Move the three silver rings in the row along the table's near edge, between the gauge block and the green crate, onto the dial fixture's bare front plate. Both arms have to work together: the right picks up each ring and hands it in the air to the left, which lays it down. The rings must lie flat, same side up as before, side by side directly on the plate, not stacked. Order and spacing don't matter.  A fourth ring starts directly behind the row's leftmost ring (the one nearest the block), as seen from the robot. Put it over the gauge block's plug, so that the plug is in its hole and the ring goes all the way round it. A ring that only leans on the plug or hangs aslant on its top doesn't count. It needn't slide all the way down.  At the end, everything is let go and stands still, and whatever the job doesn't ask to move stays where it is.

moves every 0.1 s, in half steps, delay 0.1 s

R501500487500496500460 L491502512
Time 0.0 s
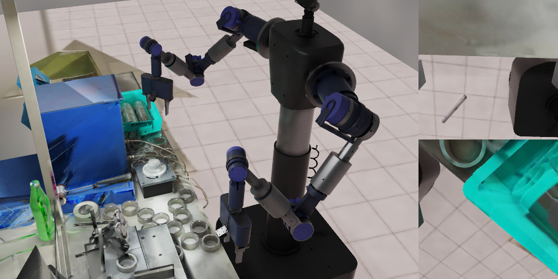C534 R434798749497600500411498545090e479777797 L517796528498600497463502593089e572782543

R504504472501490498460 L480500524
R503502448501480498460 L459502546
R504502429500474500460 L443502564
R505500403498464499470 L426504587
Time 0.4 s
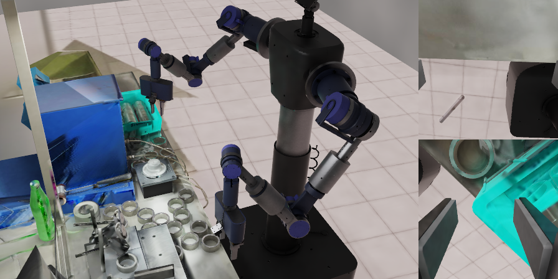C534 R434798741498600500406498535031e476776792 L512797534498600497463502593089e569782548

R504500388499458497487 L413504599
R503500379501454498500e461480423 L407500604490498522500
R503500375501452498500e462476419 L407496604479494543500
R504498377501454498500 L415498598471492560500
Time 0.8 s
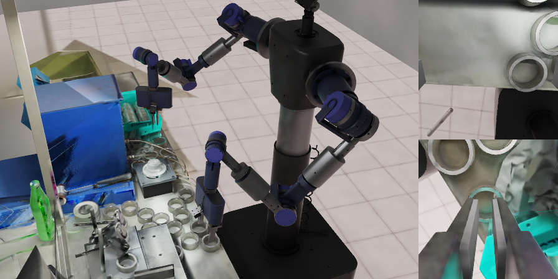C534 R434797718499600500400499504009e469773777 L493798554487599491460503592089e564782560

R506498378500456500500 L423496595464492572500
R505500397500464500500 L441496587461490573500
R505500414501470498500 L452496582461490573500
R506500440501478498500 L462496582464492566500
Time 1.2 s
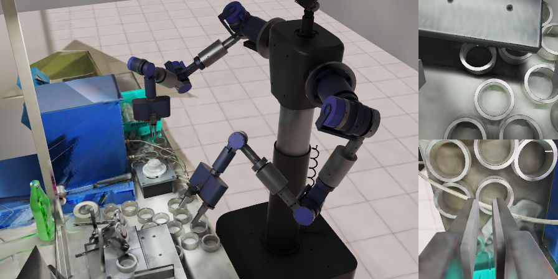C534 R435797695500600500404499473009e464767761 L476797573441572464450502586089e583790569

R506502462500488500500 L468498584468494556500
R505504481500494500500 L475496565482498532500
R505504493 L484496543491500512500e477496510
R505504498 L491494522e478496500
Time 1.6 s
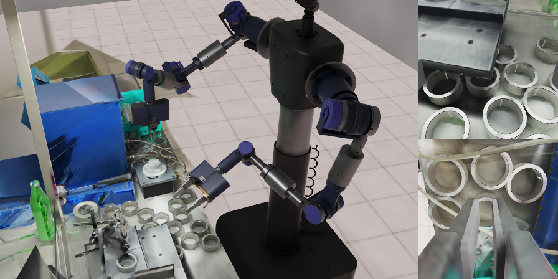C534 R435797689500600500406500465009e462765756 L470797587424542450446501584089e592791571

R505504498 L497494507
R503504497 L499496504
R503502497 L499498504
L497496503
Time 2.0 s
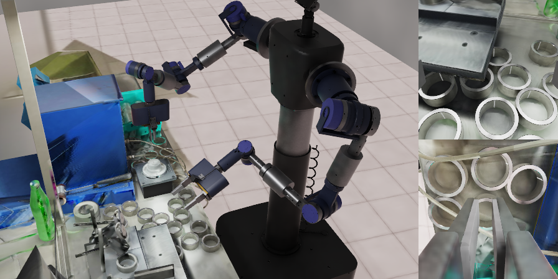C534 R435797688500600500406500465009e463765756 L470797589423540450446501584089e590791572

L499496504
hold
hold
R499516497
R497532497500498500500
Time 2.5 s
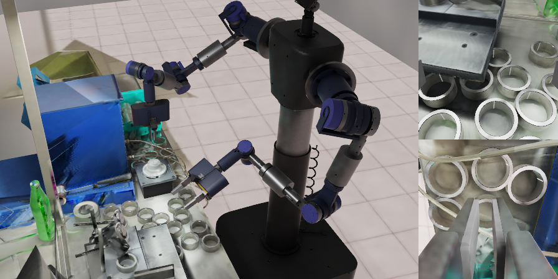C534 R435797688500600500406500465009e463766756 L469797589423540450446501584089e590791572

R497562497500490500500
R497584492500484500500
R497592492500490500500
R497590492
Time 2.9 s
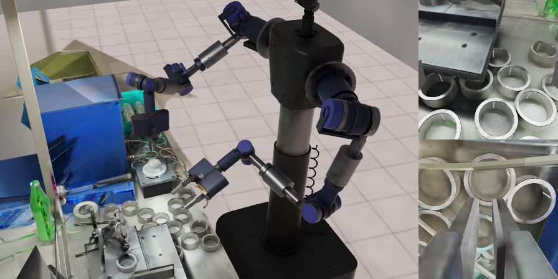C534 R434811686500600499409499458009e466769758 L469797589423540450446501584089e590791572

R500568494
R502544490
R502520494
R501504498
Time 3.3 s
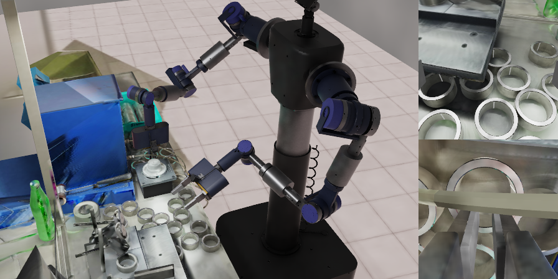C534 R434824684499600499409499458009e469772760 L469797589423540450446501584089e590791572

hold
hold
R502510501
R502520501
R501524503
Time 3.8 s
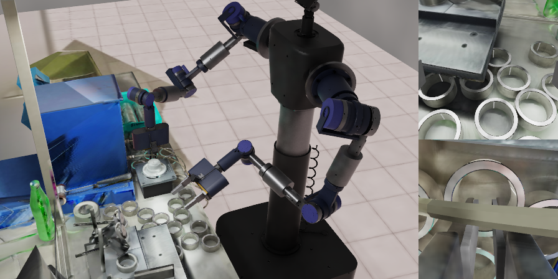C534 R434826684499600499409499458009e470773760 L469797589423540450446501584089e590791572

R499524502
R500524500
R500522500
R500512500
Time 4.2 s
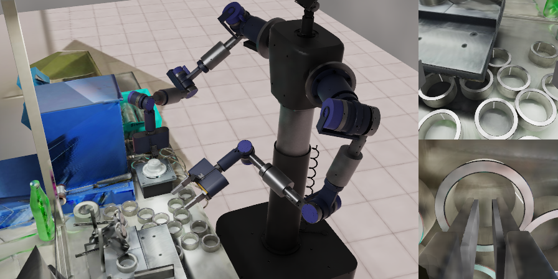C534 R434831684499600499409499458009e471774761 L469797589423540450446501584089e590791572

hold
hold
hold
R500500500500498500537
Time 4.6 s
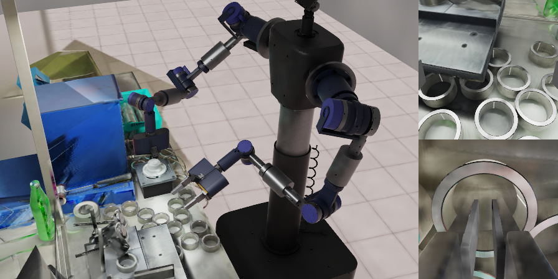C534 R434832684500600499409499458009e471774761 L469797589423540450446501584089e590791572

R500500500500498500537
R500498500500500500519
R500500500500500500518
R505494498500500500518
R514486497500500500518
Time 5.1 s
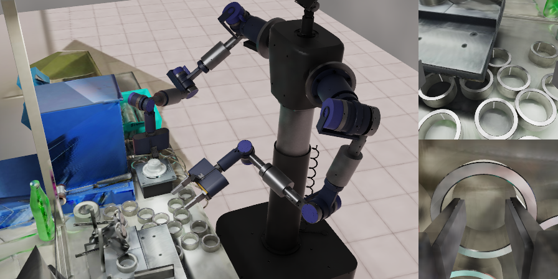C534 R434831684499600499410499457027e471774761 L469797589423540450446501584089e590791572

R511478498500500500518
R507472498500500500518
R502468501500500500518
R497468503500500500518
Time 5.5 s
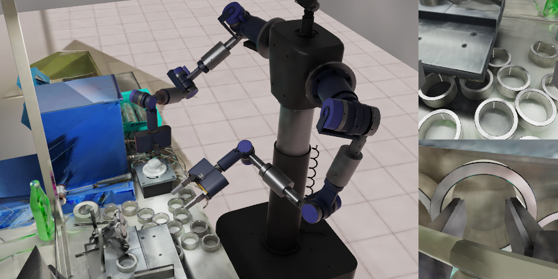C534 R436826684500600500410499457027e471774760 L469797589423540450446501584089e590791572

R491464512500500500518
R487460518500500500518
R484454524500500500518
R486448527500500500518
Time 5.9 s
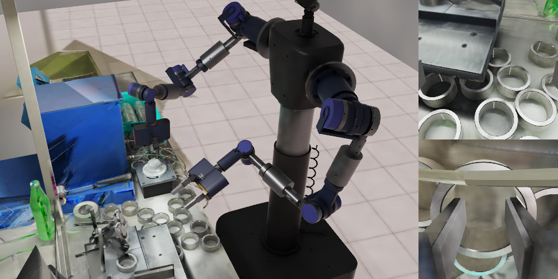C534 R435819687500600500410500457027e468771760 L469797589423540450446501584089e590791572

R490430509500500500518
R497416490500500500518
R508414452498500499518
R517420423498500499518
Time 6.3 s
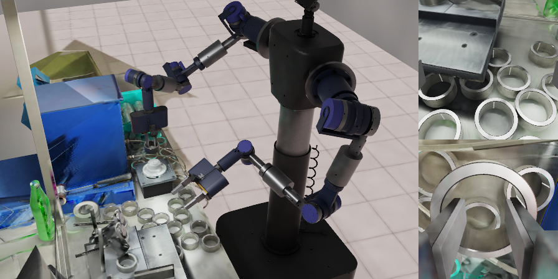C534 R433804687500600500410500457027e464766757 L469797589423540450446501584089e590791572

R521442399499498502518
R521464382499498502518
R519492398500500500518
R516510414500500500518
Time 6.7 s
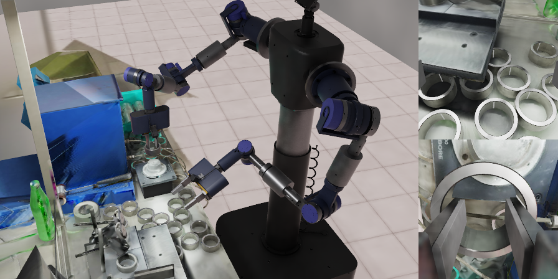C534 R438794666500600500410500457027e463758738 L469797589423540450446501584089e590791572

R512512440500498500518e529492447
R508508462500498500518e527498463
R506506483500500500518
R502500494500500500518
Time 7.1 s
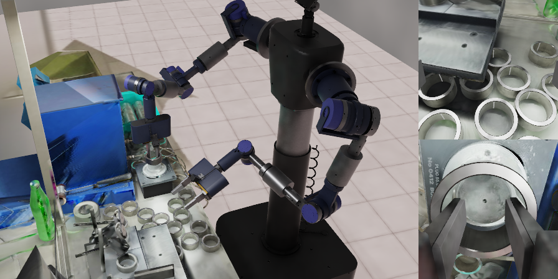C534 R440796655500600500410500457027e467756728 L469797589423540450446501584089e590791572

R500500500500500500518
R500500500500500500518
R500500500500500500518
R499504504500500500518
R497508507500500500518
R498512506500500500518
R499516504500500500518
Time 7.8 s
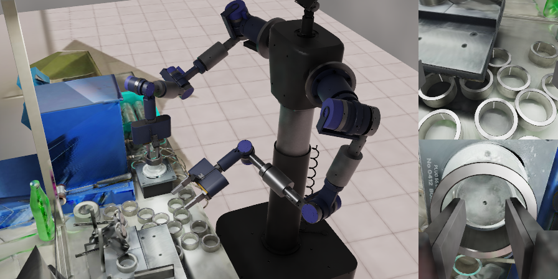C534 R440798655500600500410500457027e468757728 L469797589423540450446501584089e590791572

R499518502500500500518
R500518500500500500518e519512496
R500516500500500500518e520512493
R502516501500500500518
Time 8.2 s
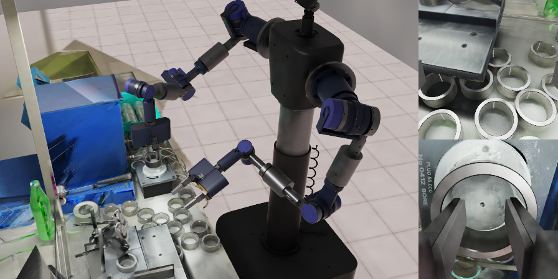C534 R439801656500600500410500457027e470758729 L469797589423540450446501584089e590791572

R500508500500500500518
R500504500500500500518
R500502500500500500518
R500500500500500500518
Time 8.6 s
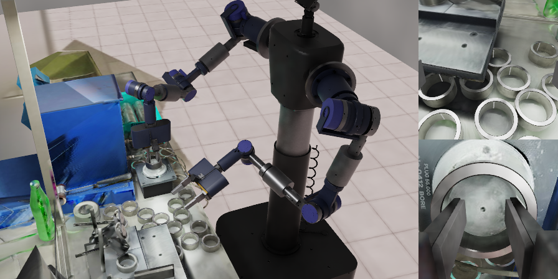C534 R439802656500600500410500457027e471759729 L469797589423540450446501584089e590791572

R500500500500500500496
R500498500
hold
hold
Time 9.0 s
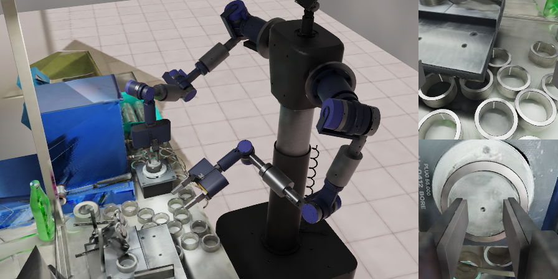C534 R439802656500600500410500457024e471759729 L469797589423540450446501584089e590791572

hold
hold
R500488506500500500505
R499474513500502500505
R500476545500514500500
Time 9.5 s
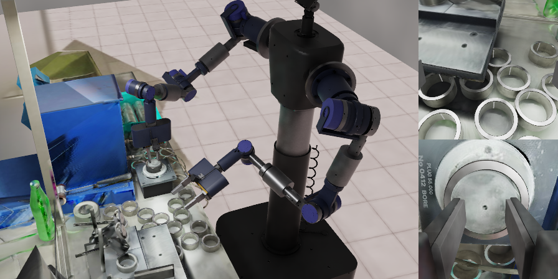C534 R439801657500600500410500457028e471760730 L469797589423540450446501584089e590791572

R501482577500526500500
R505516600500538500500
R509548611500548500500
R515576602501532498500
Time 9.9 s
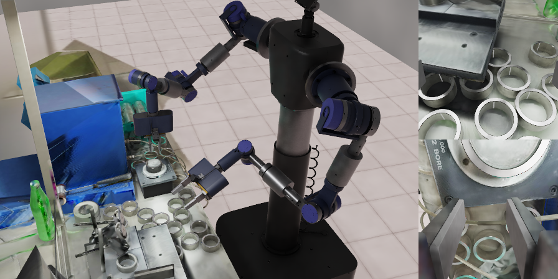C534 R440800673499600499402499479029e472767740 L469797589423540450446501584089e590791572

R515590589501512498500
R515590568
R515582551e544540558
R512560530
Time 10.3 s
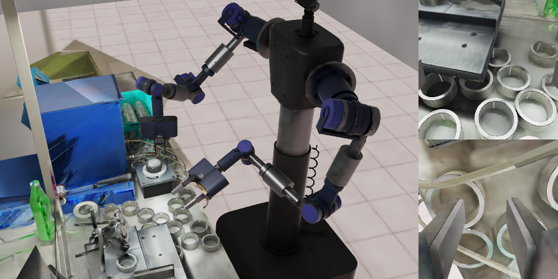C534 R443818690500600500401500490029e480779757 L469797589423540450446501584089e590791572

R509540516
R504518506
R501506503
hold
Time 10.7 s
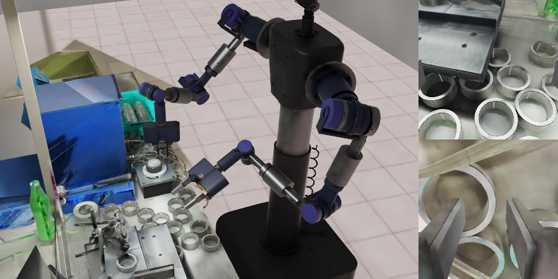C534 R444825693500600499400500490029e485782761 L469797589423540450446501584089e590791572

hold
R498508499
R496518500
R497524501
R499526502
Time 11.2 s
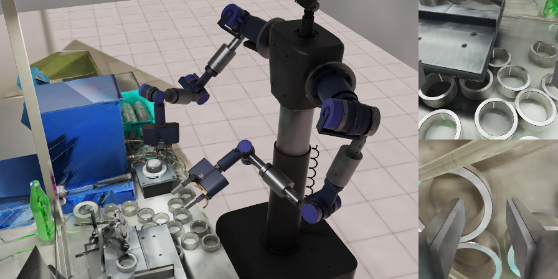C534 R444827693500600499400500490029e485782762 L469797589423540450446501584089e590791572

R500524500
R500520500
R502510501
hold
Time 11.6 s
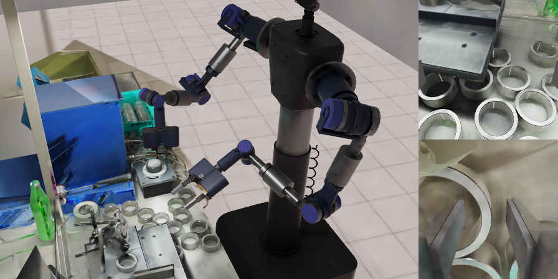C534 R443832693500600499400500490029e486783763 L469797589423540450446501584089e590791572

hold
hold
R500500500500500500471 L505496515
R500500500500500500471 L511494528
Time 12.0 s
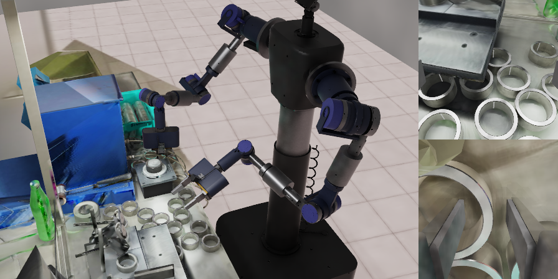C534 R443832693500600499400500490021e486783763 L470797590423540450446501584089e590791572

R500500500500500500488 L523488558499510502500
R500500500500500500488 L533482583499518504500
R489494496500500500488 L542478608498530506500e519502488
R479488492 L547476623497542507500e521502472
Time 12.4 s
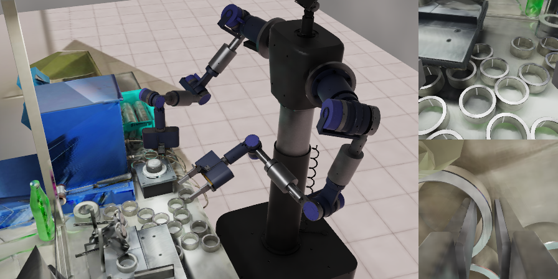C534 R443832693500600499401500490012e486783762 L475793604418538458454500589089e592791574

R465474491 L541480629496544509500
R454462491 L529482631496542509500
R455454494 L503492615498530506500
R461450496 L480502597499518504500
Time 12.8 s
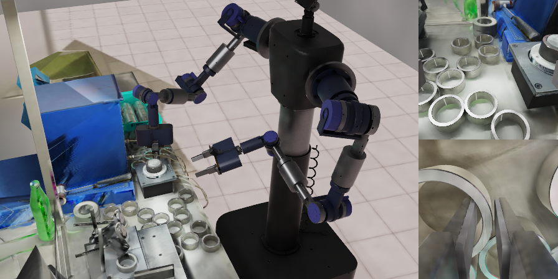C534 R435825691500600500401500490012e479778758 L482789634406532486485500599089e594791573

R469436497 L476500568499510502500
R478426496 L484500543
R498420484 L492500521
R514418473 L498498506e482496495
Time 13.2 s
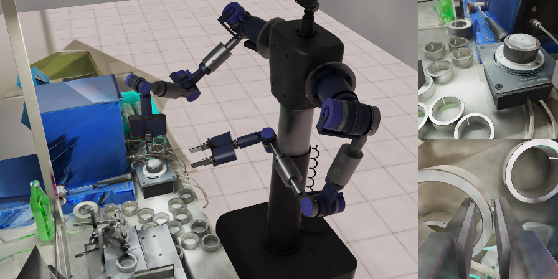C534 R431810690500600500400500490012e473773752 L478789645405531490490501599089e589791577

R539424442 Le482496491
R556430414
R565446396
R565460390
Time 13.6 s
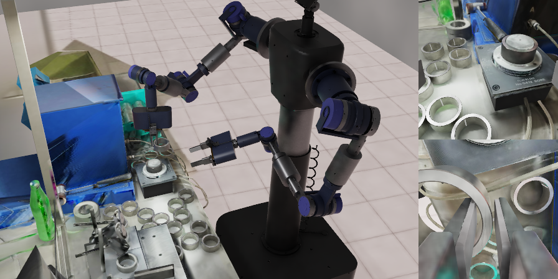C534 R441796674500600500400500490012e474767738 L478789645405531490490501599089e587790577

R562478387
R559494385
R549500399 Le486498492
R540502417 Le484496492
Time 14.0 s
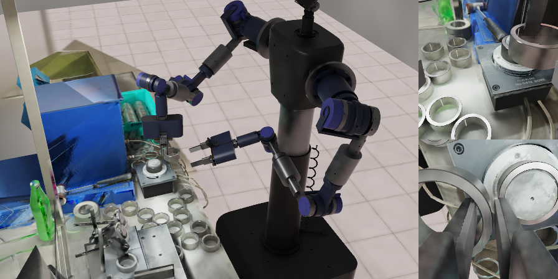C534 R452794654500600500400500490012e479761723 L478789645405531490490501599089e587790577

R528502444
R517502466
R508500484
R501498496
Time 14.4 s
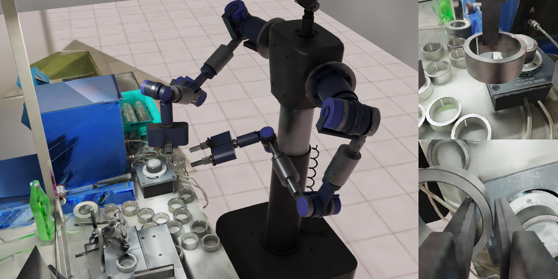C534 R457795643500600500401500490012e483757715 L478789645405531490490501599089e585790577

hold
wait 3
L481504499
L463508501
L449512500501500498500
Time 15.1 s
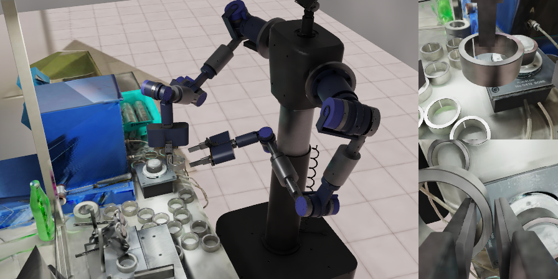C534 R457794643500600500401500490012e483757715 L475790645405531490490501599089e583789577

L441514499
L450512496
L461512496e464488493
L477506498e473492492
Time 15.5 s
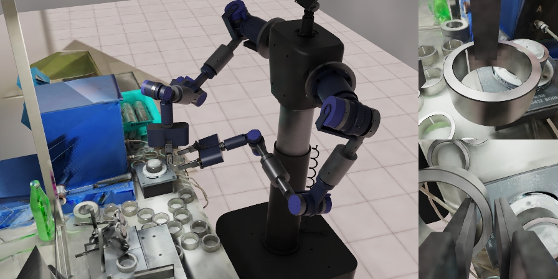C534 R457794643500600500401500490012e483757715 L465793645406532490490500599089e578788577

L494498500
hold
hold
L500502500501500498465
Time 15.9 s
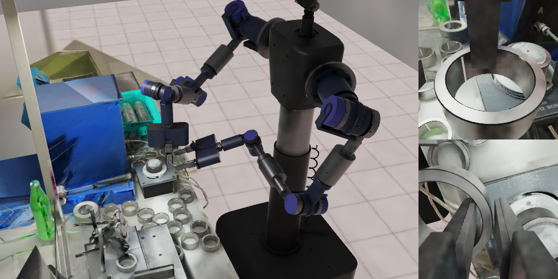C534 R457794643500600500401500490012e483757715 L462793645406532490490500599089e575787576

L500502500501500498465
L500500500500500500484
L500500500500500500488
L500500500500500500488
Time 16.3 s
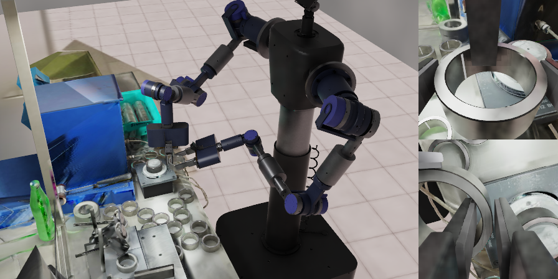C534 R457794643500600500401500490012e483757714 L463794645406532490490500599067e575787576

L500500500500500500488
R501500498500500500518
R500500500500500500518
R500492500500500500509
R500484500
R498460506
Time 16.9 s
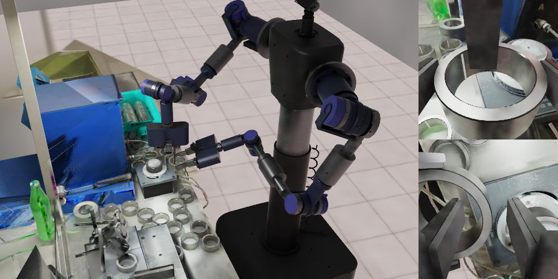C534 R457793643500600500401500490030e482756714 L463794645406533490490500599067e574787576

R495440509 Le488496493
R482448532499498502500 L499500487e486496482
R470464555500496500500 L495498474
R461496586500494500500 L493498446
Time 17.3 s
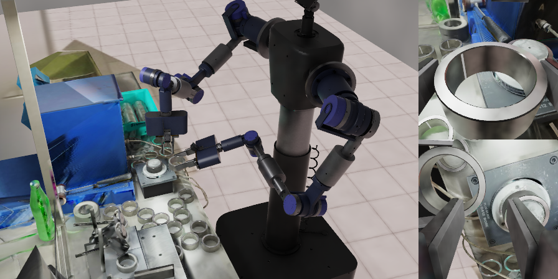C534 R455782647499600499401499489030e479754716 L463794643406533491490500599067e574786573

R453522606500492500500 L490498419
R456542616500492500500 L488498391500496500490
R460552617500490500500 L485498370500492500490
R465560619503490499500 L484500363500490500490
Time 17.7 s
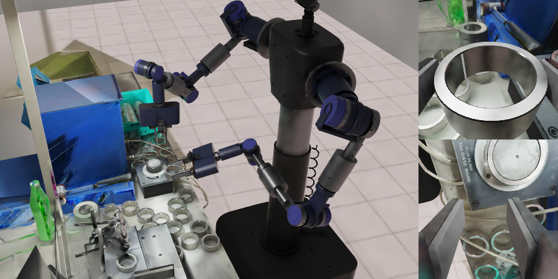C534 R446787669499600499402499482030e473763732 L460793624406532489488499599067e576786559

R471558615502490501500 L484504361498488499490
R474560619500492500500 L484508361497486501490
R473558620500494500500 L484512361499486502490
R473558620 L482516361500486500490
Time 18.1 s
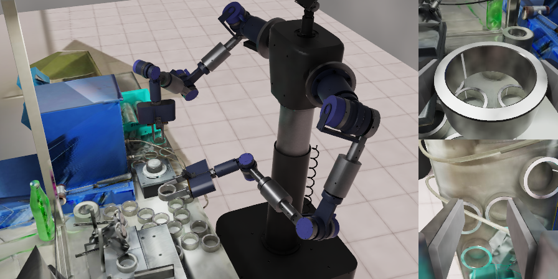C534 R440799694499600499403499475030e472773756 L456794594407532480479500598067e581783541

R473560622 L482520362498486499490
R472564612 L480530366497488501490
R468572606 L478536372499490502490
R471568587 L480536390500492500490
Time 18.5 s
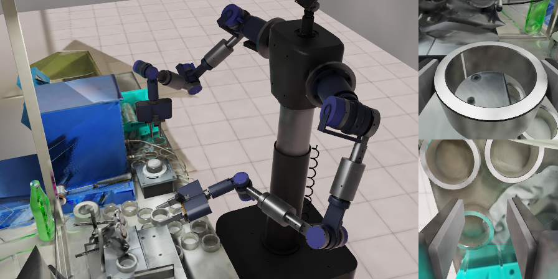C534 R434813718499600499404499473030e476778779 L452799566409531472470500595067e586778528

R476558568 L482534412
R483540545 L489526440
R489524528 L492516465e510496491
R495510513 L496508483e506502500
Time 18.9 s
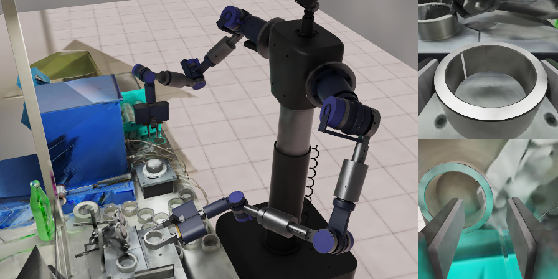C534 R429823731499600499404499474030e480779792 L449805548410531469468501595067e589774520

R500504504 L500502496
hold
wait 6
R501510498 L497508501
R502520494 L496514500
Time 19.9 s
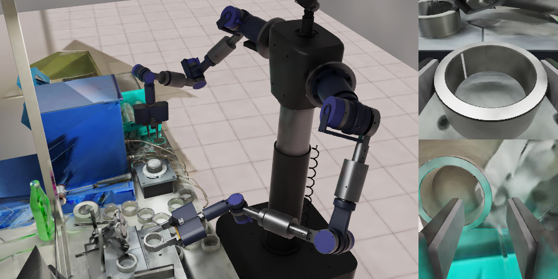C534 R428825732499600499403499474030e481779793 L449806548410531469468501595067e590775520

R504526495 L496516500
R503528499 L496516500501500498490
R500526500 L498514499
R500524500 L498512499
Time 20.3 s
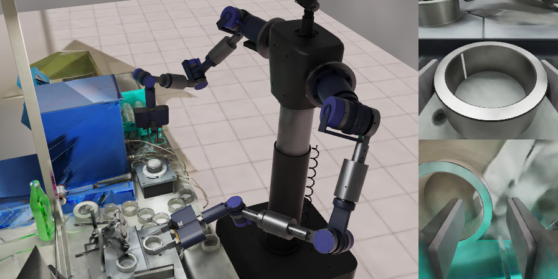C534 R429830731499600499403499474030e483780794 L448810547410532469467501595067e590775521

R502514501 L500506500
hold
hold
hold
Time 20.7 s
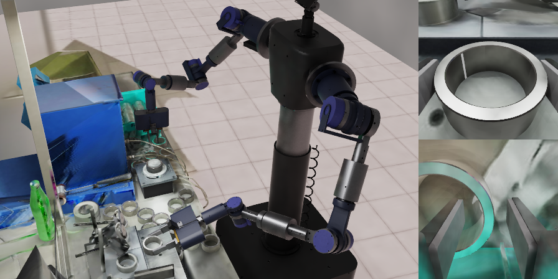C534 R429832731499600499403499474030e483780794 L448810548410531469468501595067e589775521

R500498500500498500470 L500500500500500500521
R501498498500498500470 L500500500500500500521
R500500500500500500487 L500500500500500500509
R500500500500500500489
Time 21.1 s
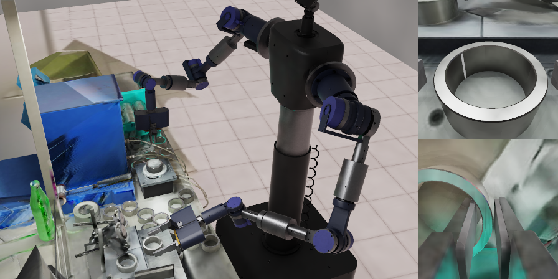C534 R429832731499600499404499473012e483781794 L448810548410531469468501595088e590775521

R505490493500500500489 L509494504
R509482486500500500489 L519488507
R519464473 L536478522
R528450461 L552468539
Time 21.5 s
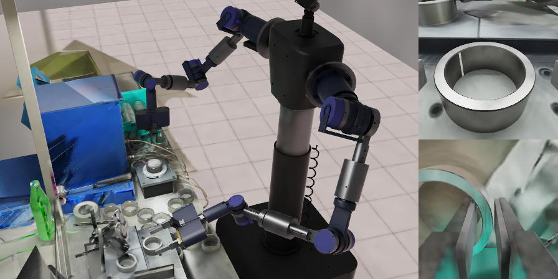C534 R431829730499600500404499473012e483781792 L450808550410531469468500595088e591776522

R533440448 L554468572
R538434440 L555470602
R543430420 L551472618
R548428403 L547474623500504500500
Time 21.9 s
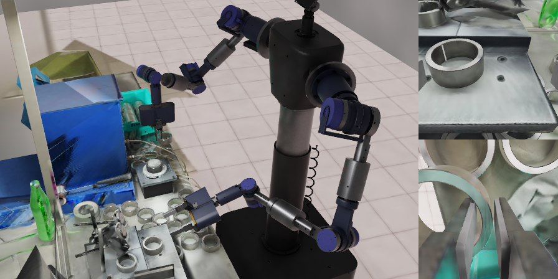C534 R438816718500600500404500474012e480780781 L462801566410531469467500594088e594780528

R540438389500500500490 L544476626500510500500
R534450378500502500490 L545476624500512500500
R531460373500508500490 L544478626502514501500e511526573
R531464368497510501490 L543478628502514501500e513524573
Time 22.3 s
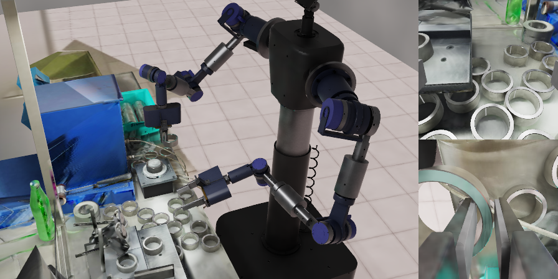C534 R447804691500600500403500478012e478776754 L473795596408531477476501597088e593787544

R528466370497510501490 L541478627500514500500
R530468370500512500490 L538478630500516500500
R526470371500512500490 L524482627500514500500
R523474372500510500490 L514484627502510501500
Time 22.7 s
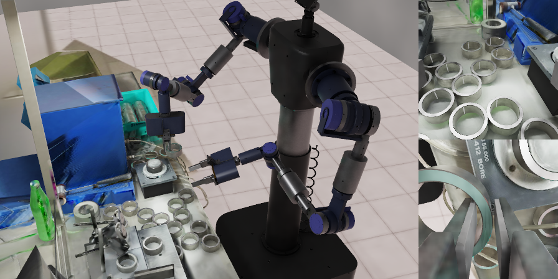C534 R453799667500600500401500486012e479769734 L480791621406531486485501599088e593790558

R522480391 L497490608502506501500
R519482411500502500490 L484496588
R514488441 L484496558
R509494465 L489498534
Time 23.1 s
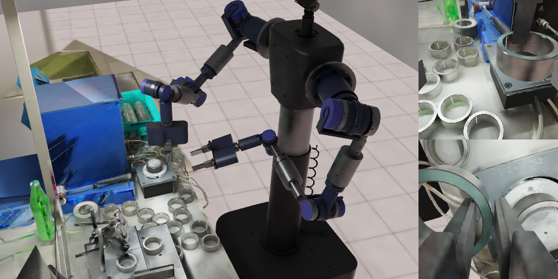C534 R457795646500600500400500490012e482759717 L479789642405531490489500599088e588790574

R505496482 L494500517
R500498496 L499500504
R500500500
hold
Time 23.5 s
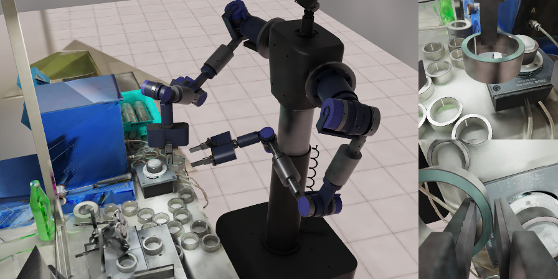C534 R457794643500600500400500490012e483757714 L478789645405530490489501599088e586790577

hold
L482504502501502498500
L463508501501502496500
L449510498502500494500
L439514498
L449512498e455488494
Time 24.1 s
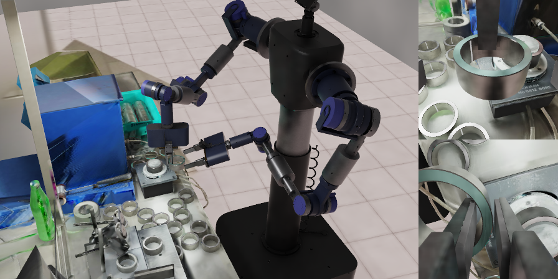C534 R457794643500600500400500490012e483757714 L468792645406534490490500599088e581789577

L461512496e461488489
L477506498
L494500500
hold
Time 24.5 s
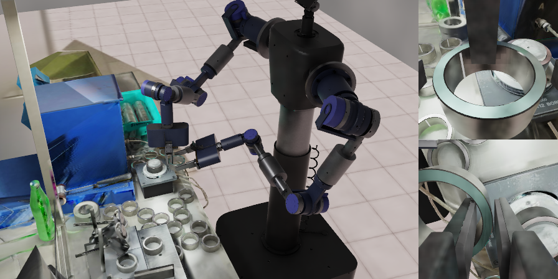C534 R457794643500600500400500490012e483757714 L463794645406534490490500599088e576787577

hold
L498500499501500498467
L498502499501500498467
L500500500500500500484
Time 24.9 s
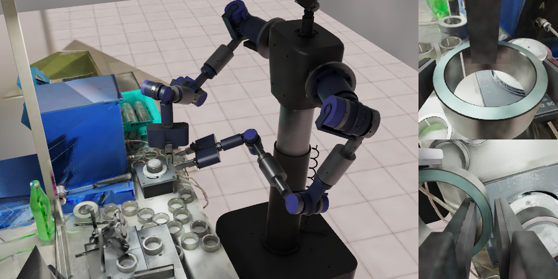C534 R457794643500600500400500490012e483757714 L463794644407534490489499599069e576787577

L500500500500500500488
L500500500500500500488
L500500500500500500488
R500498500500500500518
R500498500497500501518
R502488501500500500508
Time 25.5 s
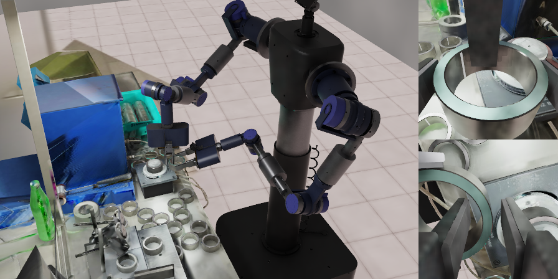C534 R457794642500600500400500490026e483757714 L463794644407535490489499599067e576787577

R504478501
R496456516499508502500
R492440531497514501500 Le485494490
R483454566498536499500 L501502487e487496478
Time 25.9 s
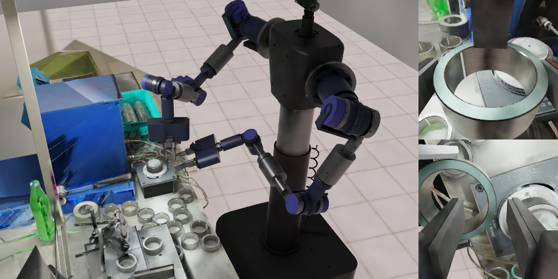C534 R458787645500600500400500494030e482756714 L463794645407535490490499599067e576787576

R476472596500556500500 L501500475
R481506602500570500500 L504506446
R486532598500580500500 L505508420
R494554594500582500500 L506510389
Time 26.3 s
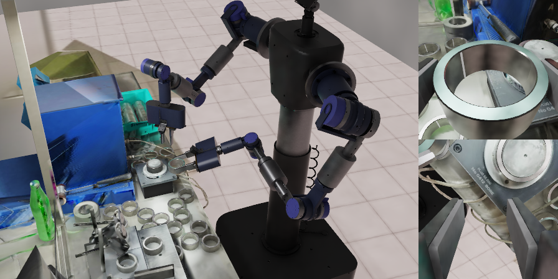C534 R453785666499600499411500546030e484764723 L463794634407534491490499599067e577787565

R497564587500582500500 L507512370
R497574593501574498500 L510514362499496502490
R493580602500568500500 L510516361
R488578611500540500500 L508516360497498501490
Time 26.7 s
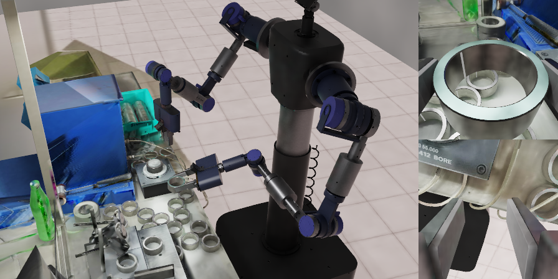C534 R452797683500600499446500584030e492776734 L464796609406533490489499599067e585785545

R484576614501512498500 L509514358497496501490
R478572607 L510514361
R475568600 L508514360497496501490
R473560575 L508512360e564452417
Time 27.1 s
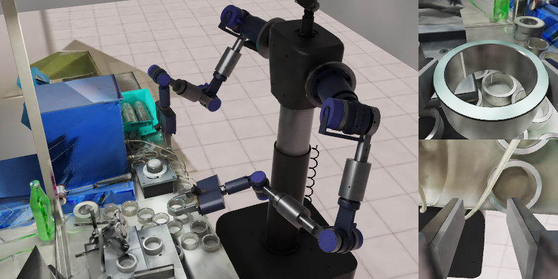C534 R448813706500600500457500590030e499786752 L466799580406532487487500599067e596777523

R472554556 L510512361e566446422
R480538535 L503516368500498500490
R487524523 L495518374
R493512512 L482522397
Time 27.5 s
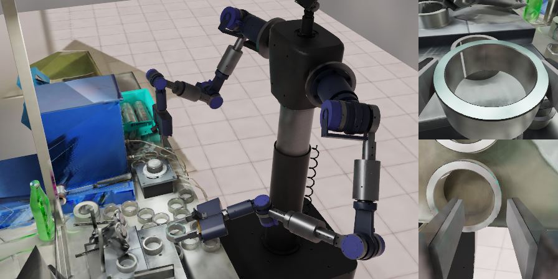C534 R443823716500600500457500590030e501788763 L467802551406531486485500599067e608766507

R498502506 L471524418
L475520448
L482512474
L490506486
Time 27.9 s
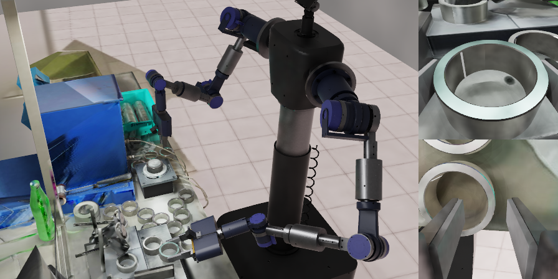C534 R442824717500600500457500590030e501789764 L463806536406532486485501599067e609761502

L498500495
hold
hold
R499510502 L499506497
R500522504 L500512496
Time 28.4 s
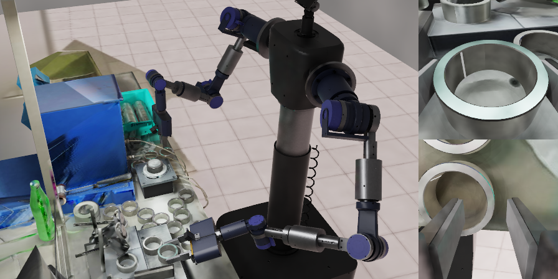C534 R442825717500600500457500590030e502789764 L462807535406531486485501599067e609761502

R503526503 L500512496501498498490
R502528501 L499512497
R500526500 L500512500
R500524500 L500510500
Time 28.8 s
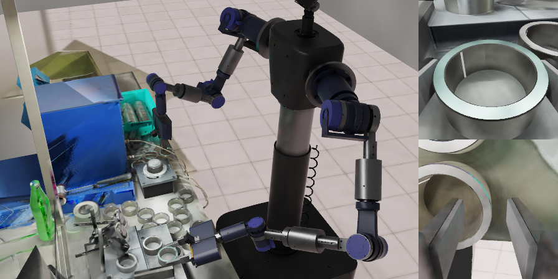C534 R442830718500600500457500590030e504789766 L462810534407532485485501599067e609761502

R500512500 L501504498
L500502500
L498500499
hold
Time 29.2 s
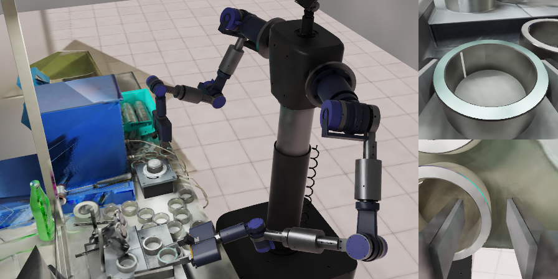C534 R442832718500600500457500590030e505790766 L462810534406532485485501599067e609762503

hold
R500500500500500500470 L500500500500500500514
R500500500500500500470 L500500500500500500514
R500500500500500500488 L500500500500500500505
R500500500500500500488
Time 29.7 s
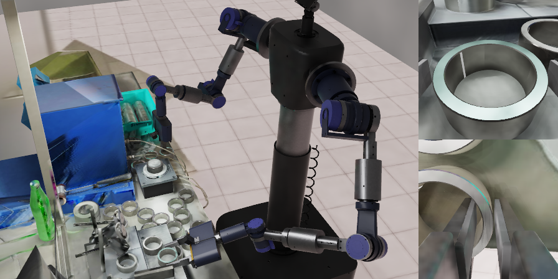C534 R442832718500600500457500590012e505790766 L462810534406532485484501599081e609762502

R506488507500500500488 L508494501
R511478511 L518488503
R523458513 L531474510
R533440515 L539462517
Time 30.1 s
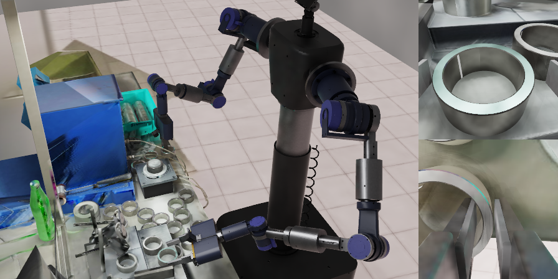C534 R444828719500600500457500590012e505790766 L464807536406532486485500599081e610761502

R534436494 L525460529
R532436473 L510462540
R524438436 L491470567
R519442406 L477478590
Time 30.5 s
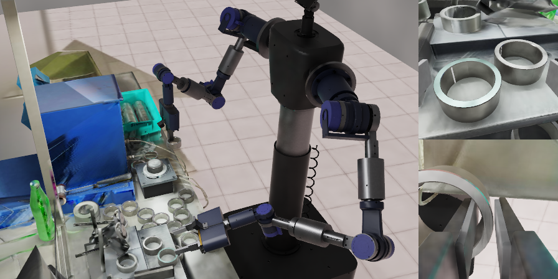C534 R451815716500600500457500590012e503788761 L468799542406532485484501599081e611761502

R513450383499478502490 L481490612
R507456370499456502490 L489500629e460574589
R503460373499436502490 L502500636e469572597
R502466383500420500490 L513500633502502501500
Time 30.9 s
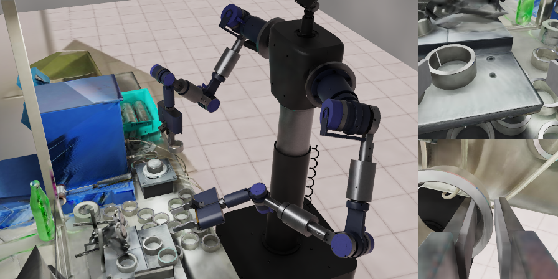C534 R454805692500600500438500578012e496782744 L465797567406532485484501599081e601774517

R500470387500416500490 L522496633
R498472392499418502490 L530490629500504500500
R500472387499420502490 L537484628
R503472379500424500490 L541482627502504501500e505538600
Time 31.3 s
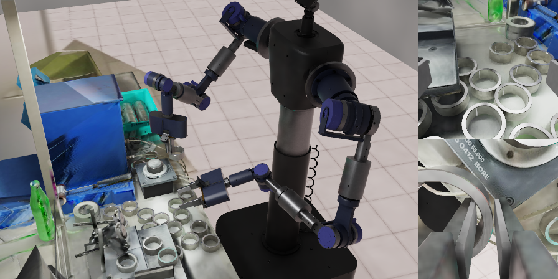C534 R455800667500600500403500525012e486771731 L470796595406532487486501599081e597784536

R507474391500448500490 L542478625e508532604
R511476408499472502490 L542478625502504501500
R510486440500486500490 L529478627
R508492462 L519480623
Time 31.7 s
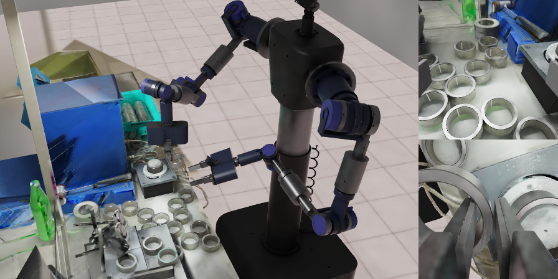C534 R457795646500600500400500491012e482760718 L479792622406531489489500599081e595790557

R505496482 L501486603
R502498494 L486492582
L486496554
L490498532
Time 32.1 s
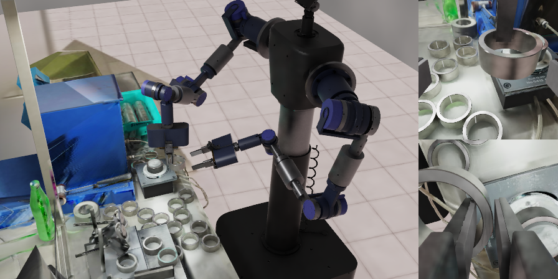C534 R457794642500600500401500490012e482757715 L479789644406531490489500599081e591791576

L495500513
L499498504
hold
hold
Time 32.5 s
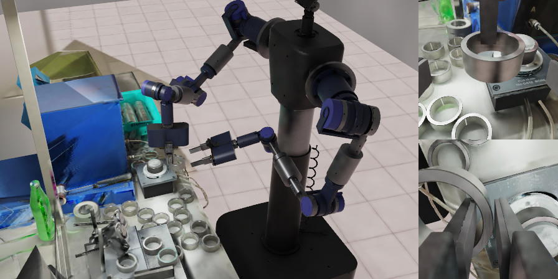C534 R457794642500600500401500490012e483757715 L478789645405531490490500599081e589790578

hold
L483504500500502500506
L463506501501500496506
L449508500
L441512499501500496500
L448512495e453488489
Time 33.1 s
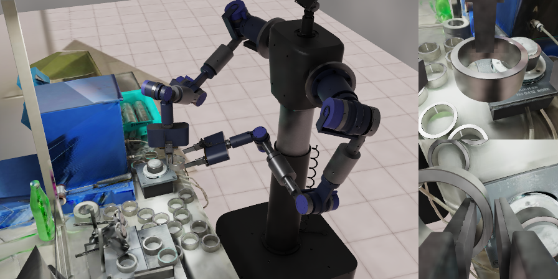C534 R457794642500600500401500490012e482757715 L470791645406533490489500599087e584789579

L459512495e455488483
L478502500
L494500500
hold
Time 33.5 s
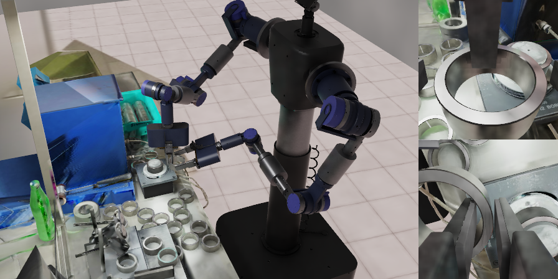C534 R457794642500600500401500490012e482757714 L463793644406534490489500599087e577788578

hold
L500500500500500500468
L500500500500500500468
L500500500500500500486
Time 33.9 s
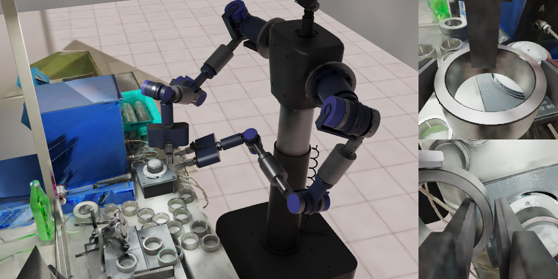C534 R457794642500600500401500490012e482757714 L463793644406534490489500599069e577788578

L500500500500500500487
L500500500500500500487
L500500500500500500487
R500500500500500500518
R499498502500500500518
R499484502500500500509
R500472500
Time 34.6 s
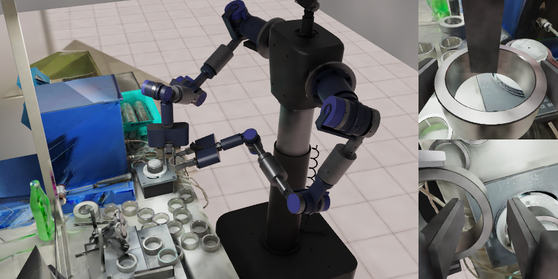C534 R457794643500600500401500490030e482757714 L463794644407535490489500599068e577787578

R495454518 L497500486e487496478
R494442538 L495502474e488496465
R486464576 L492506448499498502490
R481488606 L489508423499496502490
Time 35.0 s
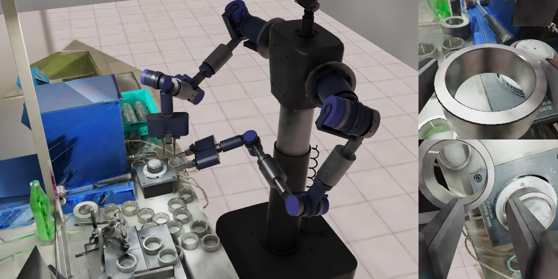C534 R456783651500600499401499490030e479757718 L462794639406534490489499599068e576787572

R482498604 L484514396500484500490
R485498591 L482514380500476500490
R488500564 L483514371497470501490
R493500542 L481514369497464501490
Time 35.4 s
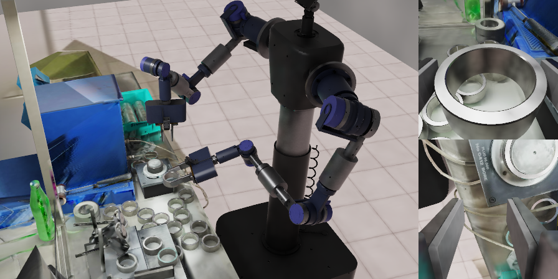C534 R453783670500600500400500490030e475762728 L458796614409533475473500596068e577787564

R497500520 L481514369497464501490
R498500506 L483514371497464501490
L482514373499468502490
L483518376499474502490
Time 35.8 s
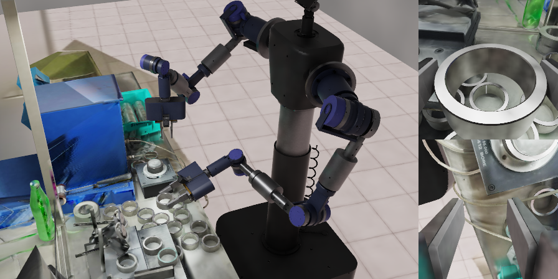C534 R452783672500600500400500490030e474764731 L455800590417532454452500587068e577787561

L486522396497486501490
L486524418497494501490
L492520443
L496514466
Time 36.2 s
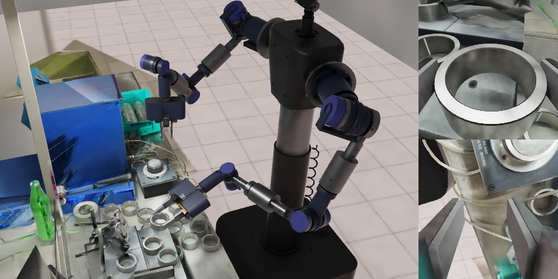C534 R452783672499600500400499490030e474764731 L452804569422530445443501582068e577786554

L499508485
L500502496
hold
hold
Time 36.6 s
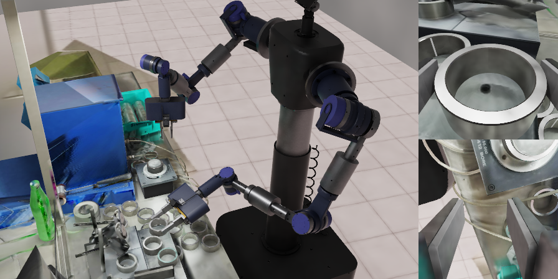C534 R452783672499600500400499490030e474764731 L451806566422530445443501582068e578785551

L500506500
L498512499503500499490
L499514497
L499516497
L498514499
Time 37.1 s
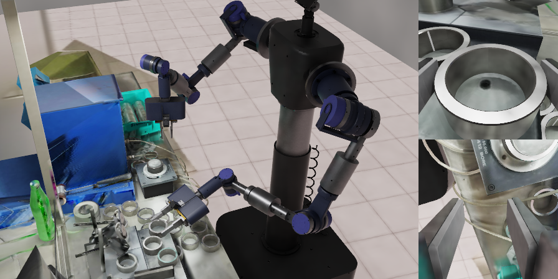C534 R452783672499600500400499490030e474764731 L451808565422531445443500582068e578785551

L500510500
L500506500
hold
hold
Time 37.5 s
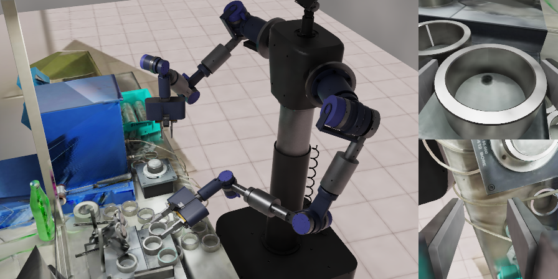C534 R452783672499600500400499490030e474764731 L451810565422531445442500582068e578786551

hold
L500500500500500500517
L500500500500500500517
L500498500501500498506
hold
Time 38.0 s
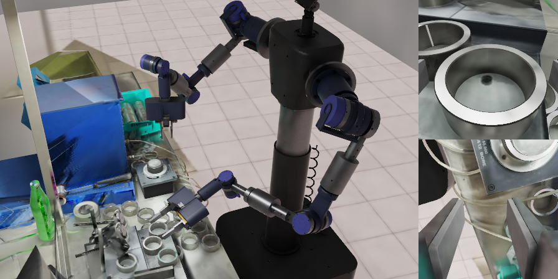C534 R452783672499600500400499490030e474764731 L451810565422531445442500582085e578786551

L509492505
L519484512
L532470523
L540460530
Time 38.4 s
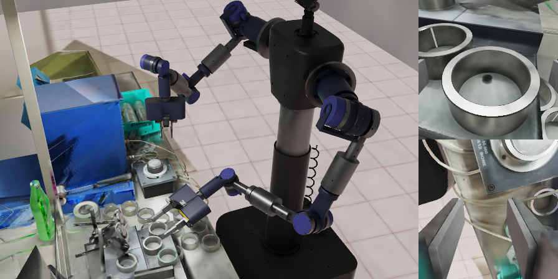C534 R452783672499600500400499490030e474764731 L453807567422532445442500582085e579786552

L548456548
L553454559
L549460562
L546464560
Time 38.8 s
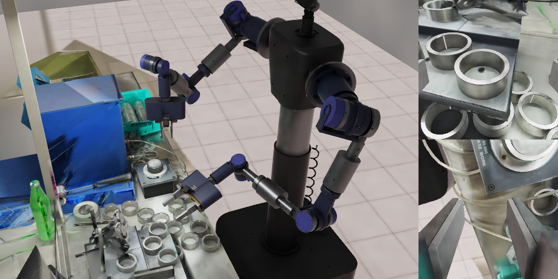C534 R452783672499600500400499490030e474764731 L465796579422531445442500582085e583788558

L533474543
L522484528
L510492514
L501498503
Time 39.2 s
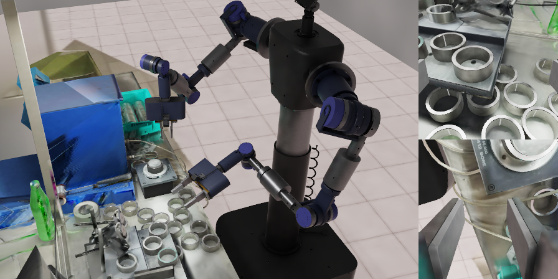C534 R452783672499600500400499490030e474764731 L470792586422532445442500582085e583789563

hold
hold
hold
hold
hold
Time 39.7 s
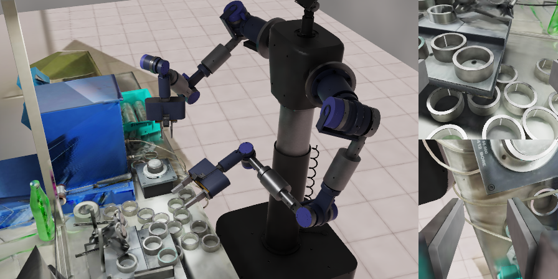C534 R452783672499600500400499490030e474764731 L470792586422532445442500582085e583789563

hold
hold
hold
hold
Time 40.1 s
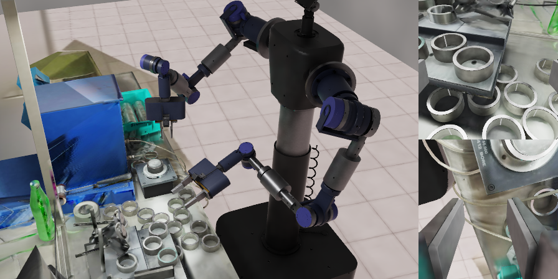C534 R452783672499600500400499490030e474764731 L470792586422532445443500582085e583789563

hold
hold
hold
hold
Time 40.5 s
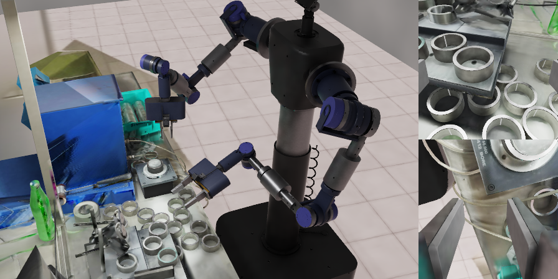C534 R452783672500600500400499490030e474764731 L470792586422532445443500582085e583789563

done
